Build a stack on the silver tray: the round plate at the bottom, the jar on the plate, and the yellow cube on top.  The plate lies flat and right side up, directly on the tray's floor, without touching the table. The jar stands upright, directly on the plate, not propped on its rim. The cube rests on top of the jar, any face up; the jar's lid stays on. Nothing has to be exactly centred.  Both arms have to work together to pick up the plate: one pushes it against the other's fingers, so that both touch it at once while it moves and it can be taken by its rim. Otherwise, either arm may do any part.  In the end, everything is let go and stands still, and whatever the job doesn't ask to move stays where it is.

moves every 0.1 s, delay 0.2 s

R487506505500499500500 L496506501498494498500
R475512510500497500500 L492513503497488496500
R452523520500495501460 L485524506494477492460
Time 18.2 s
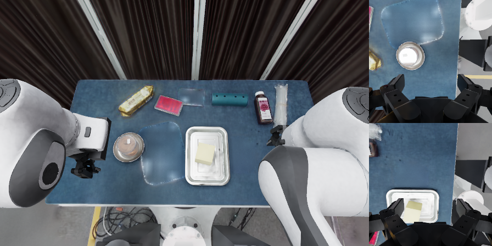C568 R560645278500600498498498400085e558558162 L438641284501600501498501400085e433559165

R433534527500494502460 L480535508491469488460
R420543532499493502460 L476545511490463485460
R416548534497493502460 L475550513488461485460
R415548536497493502460 L475552514488460485468
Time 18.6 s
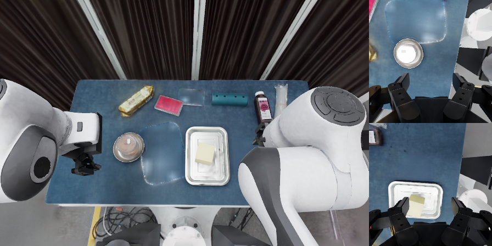C568 R548649282500600500504500400062e558556167 L434645285508600498518497402062e433558168

R416547538497493503460 L476551514488459485477
R416546539497493503471 L477550514488459485488
R415546539497493503485 L477549513488459485500
R415547538497493503500 L477548513488460485500
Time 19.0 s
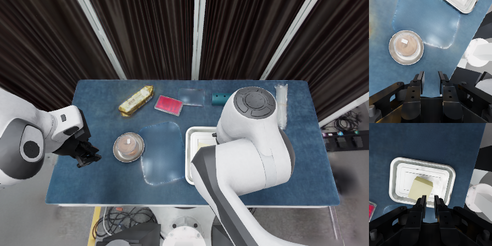C568 R525661291500600500514500401009e555551185 L426658288525597495553482417023e433553181

R415548538497493503500 L477547514487460485500
R417549538498493502500 L476547515487460485500
R419551539499492501500 L476548516487460486500
R420553539499492500499 L475549516487460486500
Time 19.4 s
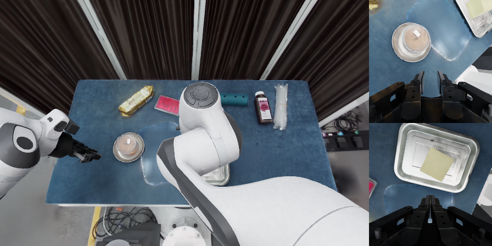C568 R501673300497600499522499402002e550552209 L420670291542591499576464446022e430551195

R419554538499492500499 L476550515487460486500
R422557536499493501499 L477551515487460486500
R424560534500493501499 L479552514487460486500
R439559528500494501499 L483552513487464487500
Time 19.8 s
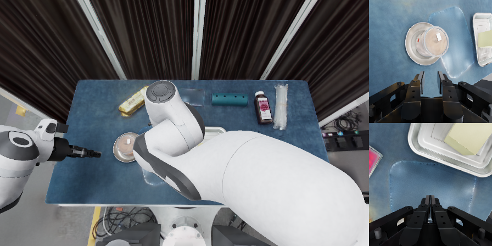C568 R479686309496600497531499405002e542560231 L414683294554584509584448483022e426551210

R452556522501496500499 L487552511488467488500
R471542517 L491546509491476492500
R484529513 L495540507493484495500
R493515510 L496527506495491497500
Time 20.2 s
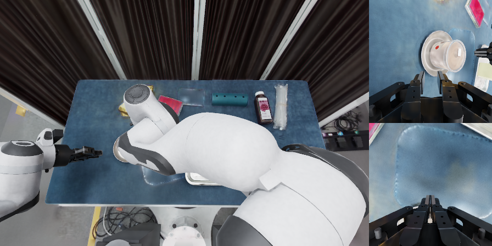C568 R461701315495600496537498407002e533573246 L411696297559578522576437518022e422555225

R497506508 L497516506498496499500
R498502506 L497509506
R499502505 L498506506
R499503504 L499506505
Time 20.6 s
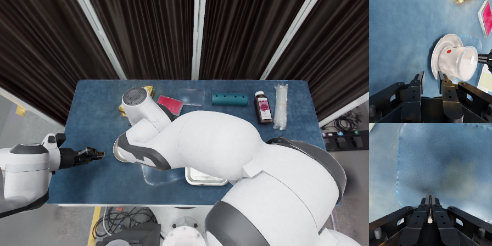C568 R458706316495600495538498407002e531577250 L410702297560577523572436528022e420557232

R499504503 L499506504
R499504502 L499507503
R499503501 L499507501
R499503501 L498505500
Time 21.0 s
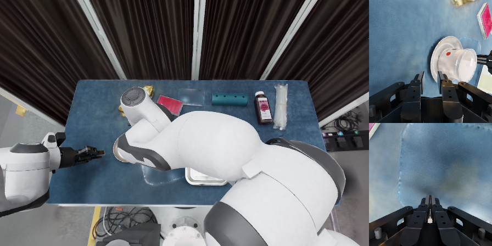C568 R458706317496600497537499407002e530577250 L410702298559577524571436528022e420558233

R500502501 L498503500
hold
hold
L500498500
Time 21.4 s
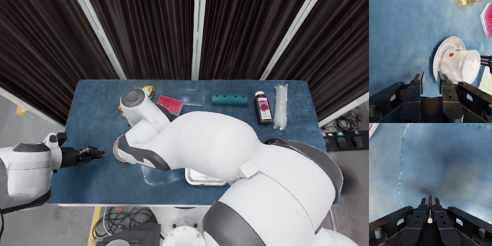C568 R458707317496600498537499407002e530578250 L409704299559577524571436529022e420559235

L501498500
L502498500
L502498500
L501498499
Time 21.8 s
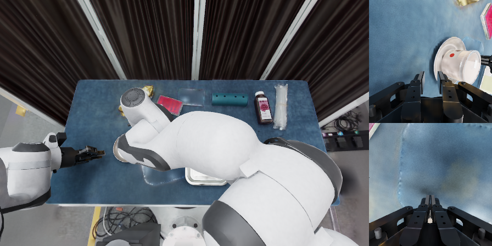C568 R458707318496600498537499407002e530578250 L409704299559577524571436529022e420559235

L501498499
L501498499
L501498499
R497503499 L504502501
R494508499 L507506502
R490513498 L512512504
R487518498 L515518505
R489519499 L516522503
R492517500 L515523502
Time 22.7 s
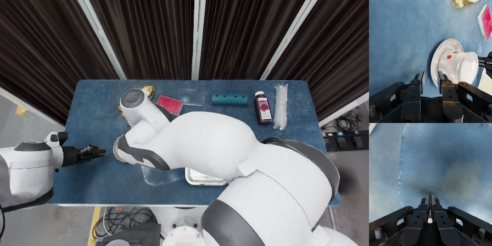C568 R457708317496600497537499407002e529579251 L411705300560576526571435528022e420559235

R496513501 L512521502
R498508502 L509517503
R499504502 L507514504
R499502502 L505512505
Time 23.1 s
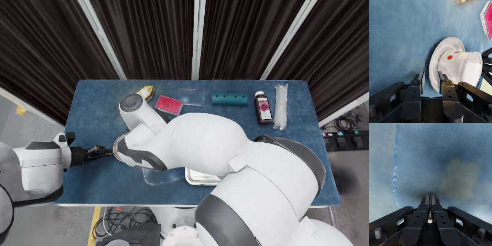C568 R455713316495600497538499407002e527582252 L416709301560576526570435528022e420561239

R499501502 L504510504
L503509504
L501509503
L501508503
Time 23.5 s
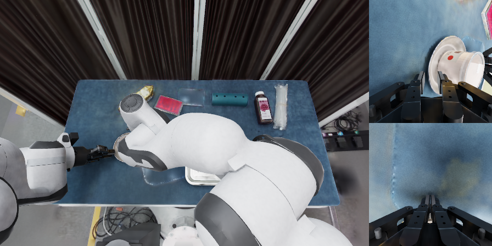C568 R455714316495600497538499407002e527583253 L417710301560576526570435528022e420561240

L500508503
L500508502
L500507502
L500505501
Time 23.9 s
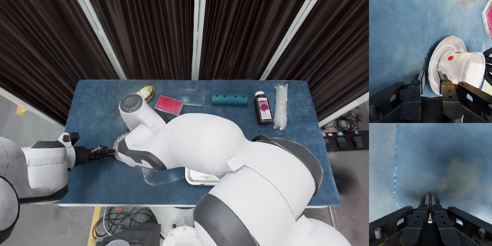C568 R455714317496600497537499407002e527583253 L418711302560576525570435528022e420562241

L499503501
hold
L498499500
L498498499
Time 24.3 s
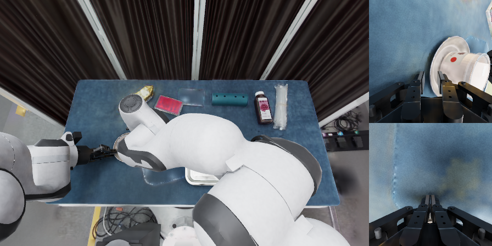C568 R455714317496600498537499407002e526583253 L418713302559577524571436528022e421563243

L500497499
L501497499
L502497499
L502497499
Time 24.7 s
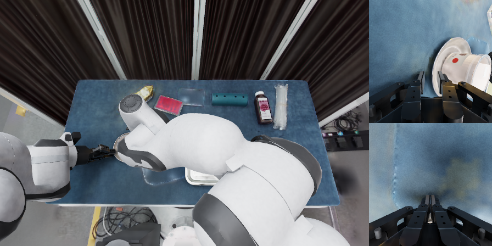C568 R455714317496600498537499407002e526583253 L417713302559577524572436529022e421563243

L502497499
L501497499
L501497499
R499499499 L501497499
R497499498 L501497499
R494499496 L501497499
R490499495 L501497499
R487499493 L501498499
R485500492 L501498499
R485501493 L501499499
R486501493 L501499498
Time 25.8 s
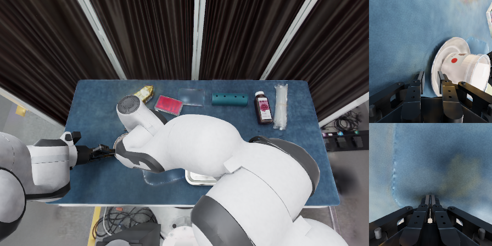C568 R453714316496600498537500407002e526583252 L417713302559577524571436529022e421563243

R489501495 L501500498
R492501496 L500500498
R494501498
R495501498
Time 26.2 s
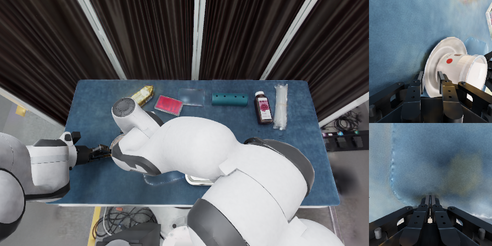C568 R449714314495600498537500407002e524583252 L417712302559577524571436529022e421563243

R497501498 L500500499500500499492
R498501499 L499501499500500499492
R498501499 L498502498500500499478
R497500498 L497503498500500499485
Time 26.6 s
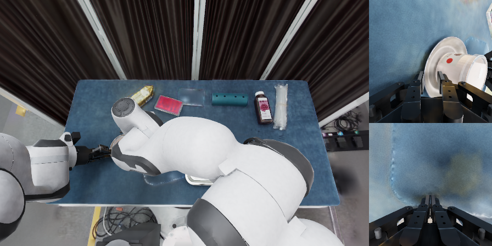C568 R449714314495600498537500407002e524583252 L417713302559577524571436529019e421563243

R496500497 L496503498500500499486
R493500496 L497503499
R490500494 L493502497
R487500493 L491501496
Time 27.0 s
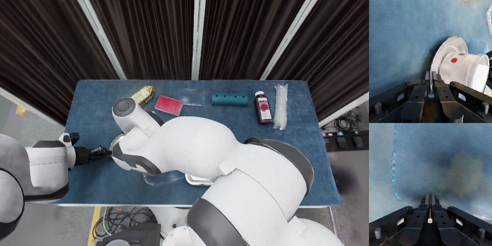C568 R450714315496600499537500407002e524584252 L416712302559577525571436530004e420563243

R482500490 L486501494
R479500488 L483500492
R481499489 L481500492
R485498491 L481500492
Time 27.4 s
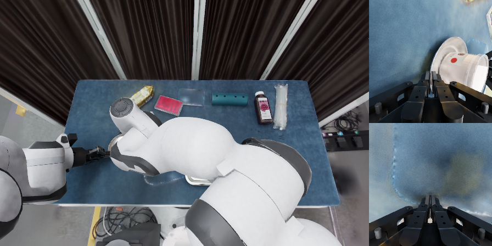C568 R448714314495600499537501407002e523584252 L414712301559576526570435530004e420562242

R500487496498501499499 L485497494
R513477501498503499499 L488494496
R534460502498508499499 L491489498
R552445499498513498499 L492485500
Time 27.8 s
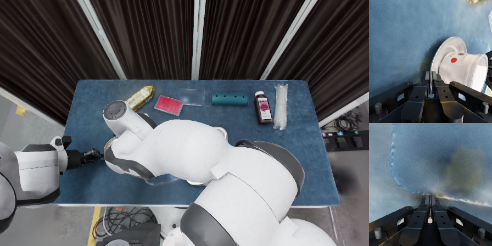C568 R444713313495600499537501407002e522584251 L410712298559576525570436530003e418562241

R573439490498518498540 L493480500
R587440479497521498540 L494477500
R598451468497522498540 L496477500
R604462462497523498540 L497479499
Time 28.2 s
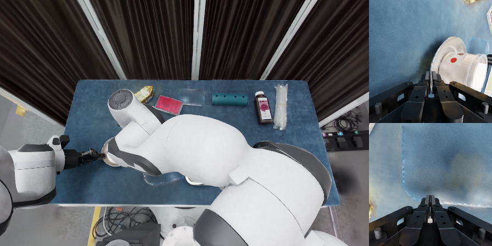C568 R454702317496600500526501403008e528577247 L409709298559577524572436528003e419561239

R607474459498523498540 L497485499
R605482459498523499540 L497490498
R602490459499523500535 L497494498
R600495460500523500523 L496495498
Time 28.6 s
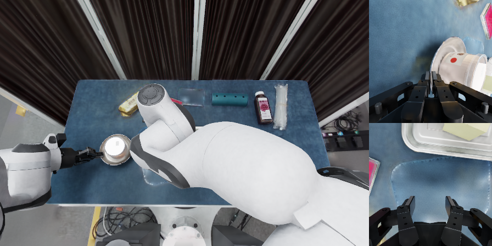C568 R480692312500600499505499400056e539563235 L409705299559577525572436527003e419559235

R586503464501521501511 L496496499
R573509467501519501500 L496495500
R548510473500513502500 L496495501
R528508478500509502500 L496496502
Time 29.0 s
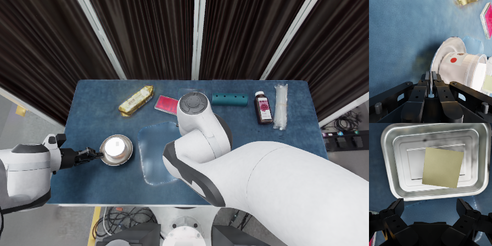C568 R507692305502600499485499401085e547556224 L409705298559577524571436528003e419559235

R513503484500506502500 L497497502
R506499488500504502500 L498499502
R504497490500503502500 L499501502
R504497490500502502500 L500501502
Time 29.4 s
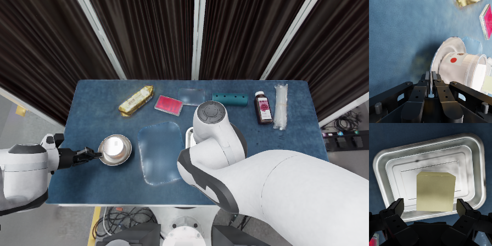C568 R516695301502600499477499403085e549555222 L408703298560576525570435529003e419558234

R504497490500502502500 L500502502
R504497490500502502500 L500502502
R504496491500502502500 L500502501
R504496492 L500502501
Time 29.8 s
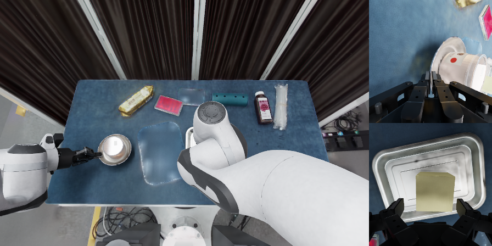C568 R516695300502600499476499403085e549555221 L408703298560576525570435529003e419558233

R503496495 L500502500
R502498498 L500502500
L500502500
R500501502 L500502500
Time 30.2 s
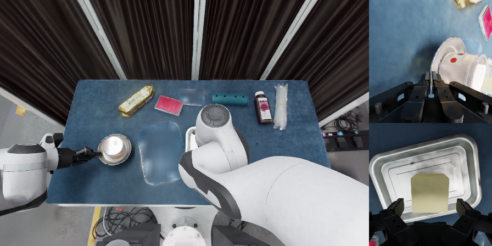C568 R517694298500600499474499403085e550554219 L408703298560576525570435529003e419558233

R500502502 L500502500
R500502502 L500502500
R500502502 L500502500
R499502502 L500502500
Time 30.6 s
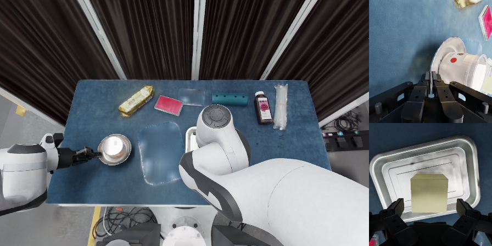C568 R517694298500600499475499403085e550554218 L408703298560576525570435529003e419558234

R499502502 L500502500
R499502502 L500502501
R499502502
R499502502
R499502502
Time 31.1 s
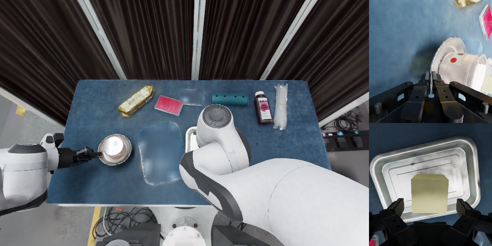C568 R517694298500600499475499403085e550554218 L408703298560576524571435529003e419558234

R499502502
R499502502
R499502502
R499501502
hold
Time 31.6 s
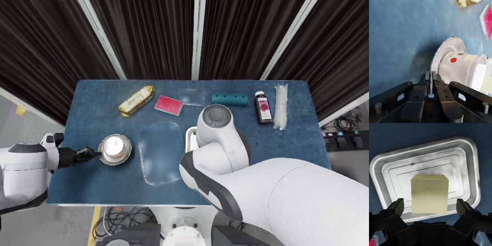C568 R517694298500600499475499403085e550554218 L408704298560576524571436529003e419559234

hold
hold
hold
hold
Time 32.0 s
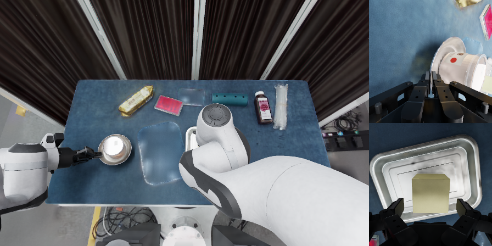C568 R517694299500600499475499403085e550554219 L408704298560576524571436529003e419559234

R500506500 L502500500500501500497
R500512501 L503500500500502500497
R500522502 L511500502500507500497
R500530503500501500500 L518500504500512500497
R501533503 L530500508499520500497
R501533503 L538501510499526500497
R502526503 L546502513499530499497
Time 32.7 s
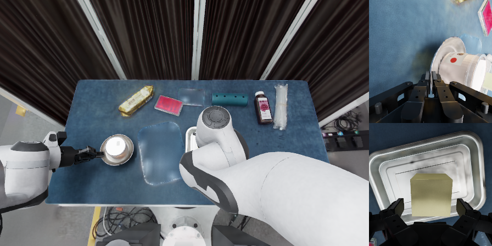C568 R516699299499600499475499403085e549556223 L411703299562576520572435525003e420559235

R502519504 L549504514498531499497
R503510504501500498460 L551505514498532499497
R503504503502500498460 L551506514498532500497
R503500502502500498460 L552506514498532500497
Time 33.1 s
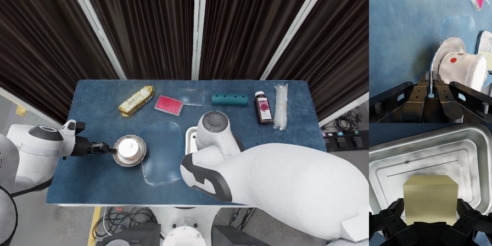C568 R516707299498600497474497403084e548559230 L425702302566575501575434504003e423560239

R504498501502500497460 L553505514498532499497
R504491500502500497460 L554504514498532499497
R504484499501500497460 L554504514499532499497
R505461498501500497460 L553505513499531499497
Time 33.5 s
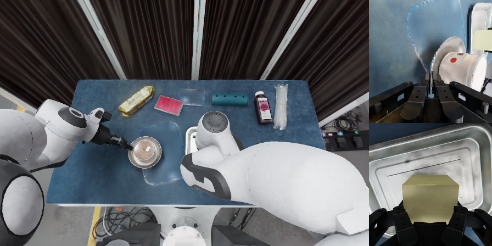C568 R516708299498600498474497403058e548559231 L442702305563574478572433480003e427563245

R506439497 L552505512499529499497
R508416491 L545505510499526499497
R510402485 L538504509499522499497
R513410477 L526503507499517500497
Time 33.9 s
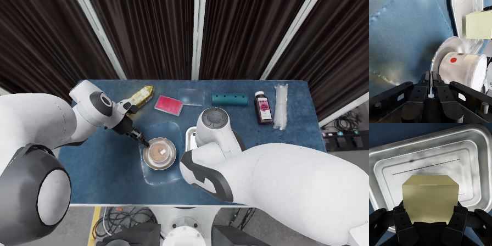C568 R516702301499600498474498403058e549557226 L459703308554573459562432460003e433568252

R516424471 L517503506499512500497
R514453473 L508502504499507500497
R512477477 L502501502499504500497
R509493482
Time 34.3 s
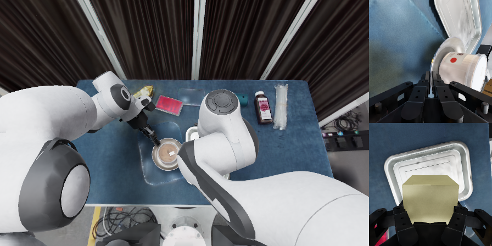C568 R518677299499600499475499403058e553551207 L468703310547573450554432451003e437571256

R507500485
R506500488
R505499489
R505497491
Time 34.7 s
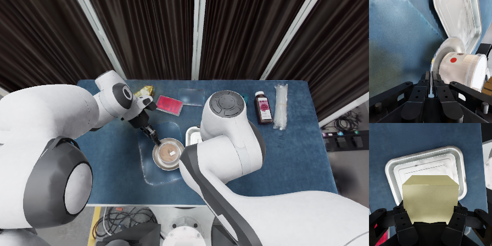C568 R519674296500600500475500403058e554550200 L469704310547572449553431451003e437572257

R504496493
R503495495
R502495497
R501497499
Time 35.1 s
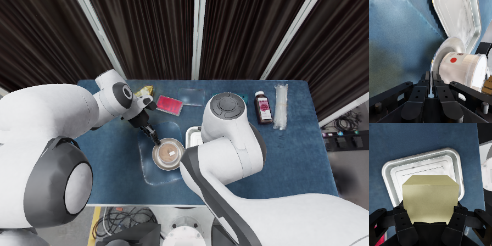C568 R520674294500600498474498403058e555550199 L469703310546572449553431450003e437572257

hold
hold
R500502501
R499502501
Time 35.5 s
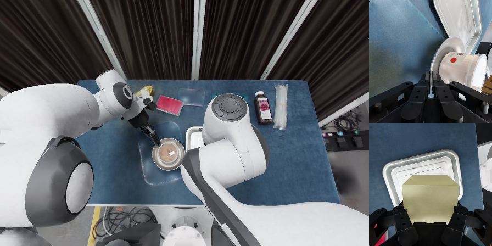C568 R520673293500600499474499403058e555550197 L469704310546572449553431450003e437572257

R499502501
R499502502
R499502502
R499502502
R499502501
R499502501 L509499500501503500497
R499502501 L518499501500505499497
R499502501 L537499501500511499497
R499502501 L554500502500515499497
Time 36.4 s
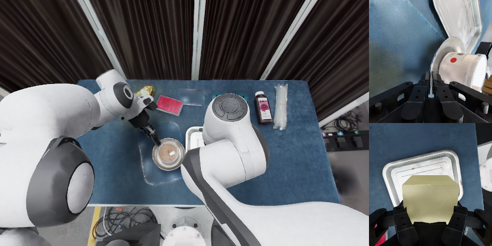C568 R521673293500600499474499403058e555550197 L469704310545572448553431450003e438573258

R499502502 L568502503500518499497
R499501502 L575504503499520500497
R498500502 L577505504498520500497
R498499502 L575507505498519500497
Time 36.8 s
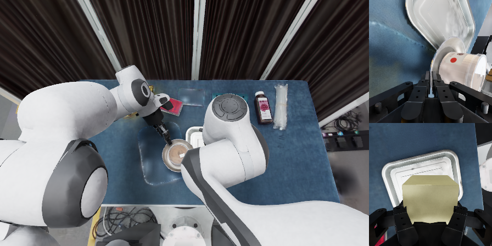C568 R521673293500600499474499403058e555550197 L481702310540572443545431443003e442574259

R498499503 L567512506498516500497
R498499503 L559516507499514500497
R498501502 L542520508499510500497
R498503501 L529522508499506500497
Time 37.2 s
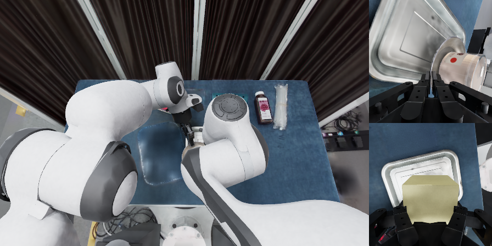C568 R521673293500600498474499403058e555550198 L506704309525571435529430435003e453582263

R498507501 L516520508
R497510501 L508518508
R496513501 L504512507
R496515500 L503508505
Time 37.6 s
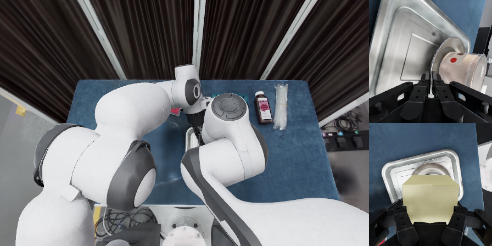C568 R520674294500600498474499403058e555550199 L515710309520571433524430433003e459591267

R496516500 L503504504
R496516499 L503502503
R496518498 L503501503500498500514
R496520498 L503500502500498500513
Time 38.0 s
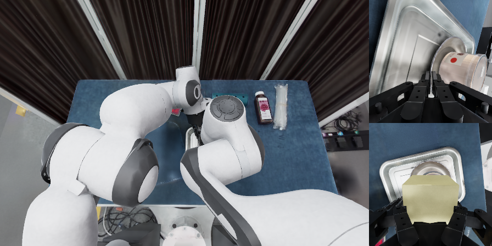C568 R520678294500600498475498403058e554551202 L515713310519571432524429433003e460593269

R497523497 L502498503500498500513
R498525496 L502496505
R499525496 L499494511
R500523496 L497490517
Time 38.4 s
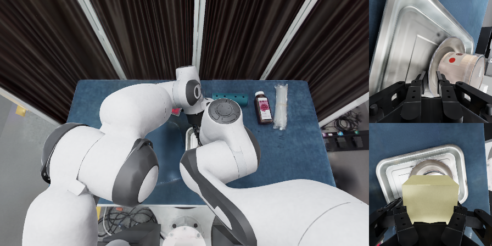C568 R519683295499600498475498403058e553551207 L515713310519570432523429434017e460593269

R500518496 L493484526
R501513497 L490479534
R501508497 L487470543
R501504497 L486465550
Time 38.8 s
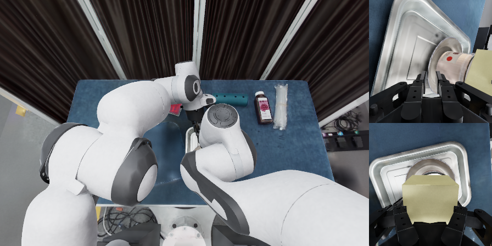C568 R518689294499600497475497403058e552552212 L514708313519570432523429434016e459593269

R501502497502501499527 L486462551501498500540
R501500497502501498527 L488462550501498500540
R502497497502501498527 L492474539501498500540
R502493496502500498521 L496484529500497501540
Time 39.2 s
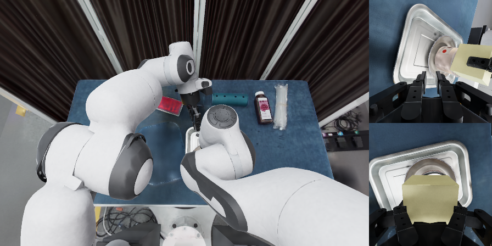C568 R518691295499600497475497403061e551552213 L509696325519570432523429433023e456595271

R503483497502500498509 L500497519500497501540
R504473498 L502505512500498501531
R504457498 L503508508500498500519
R505444496 L502507506500498500507
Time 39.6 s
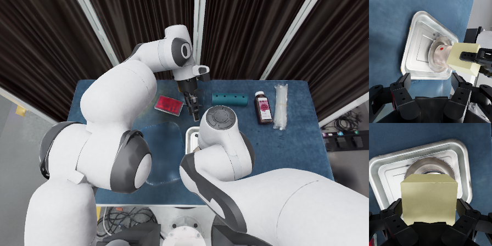C568 R518690295499600498474498403085e552552212 L507688332519571432523429433072e455599273

R504442495 L502505506
R504446495 L503503506
R504462494 L502502505
R503477493 L502502504
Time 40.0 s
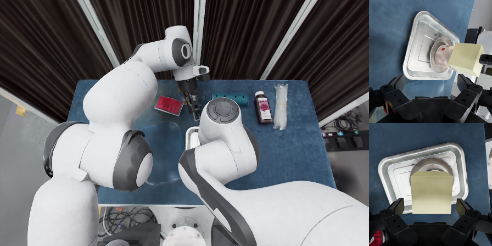C568 R518681295499600499475499403085e553551205 L507689333519570431523429434085e455600274

R503489493 L501501502
R502494493 L501501502
R502495493
R502494495
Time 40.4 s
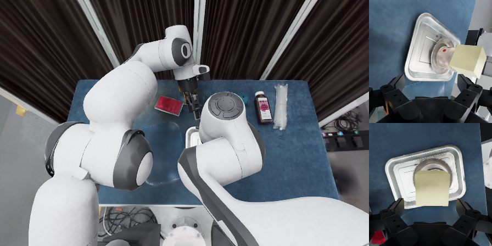C568 R518672295500600501475501403085e555550199 L508690334520570432524429434085e455601274

R501494497
R500494498
R500496499
hold
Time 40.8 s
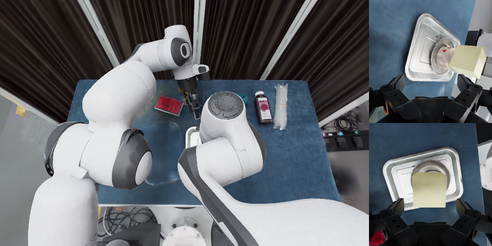C568 R519672294501600499475499403085e555550198 L508690334520570432524429434085e454602275

hold
R499502499
R499502499
R500502499
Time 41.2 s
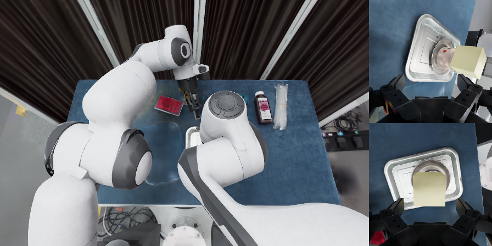C568 R519671294501600499475500403085e555550197 L508690334520570432524429434085e454602275

R500502500
R500502500
R500502500
R500502500
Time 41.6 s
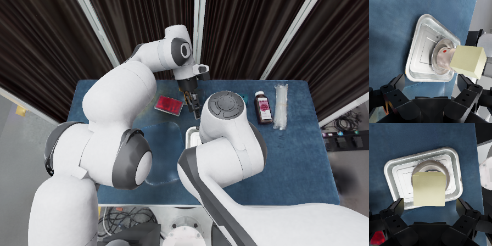C568 R519671294501600499474500403085e555550197 L508690334520570432524429434085e454602275

hold
hold
hold
hold
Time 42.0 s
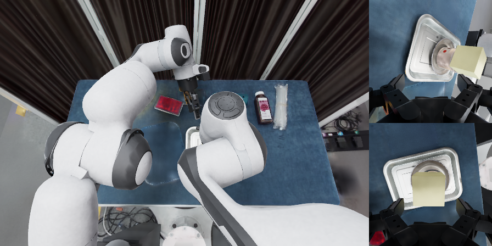C568 R519671294501600499474499403085e555550197 L508690334520570432524429434085e454602275

hold
hold
hold
hold
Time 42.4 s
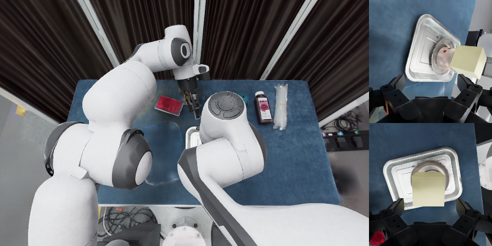C568 R519671294501600499474499403085e555550197 L508690334520570432524429434085e454602275

done
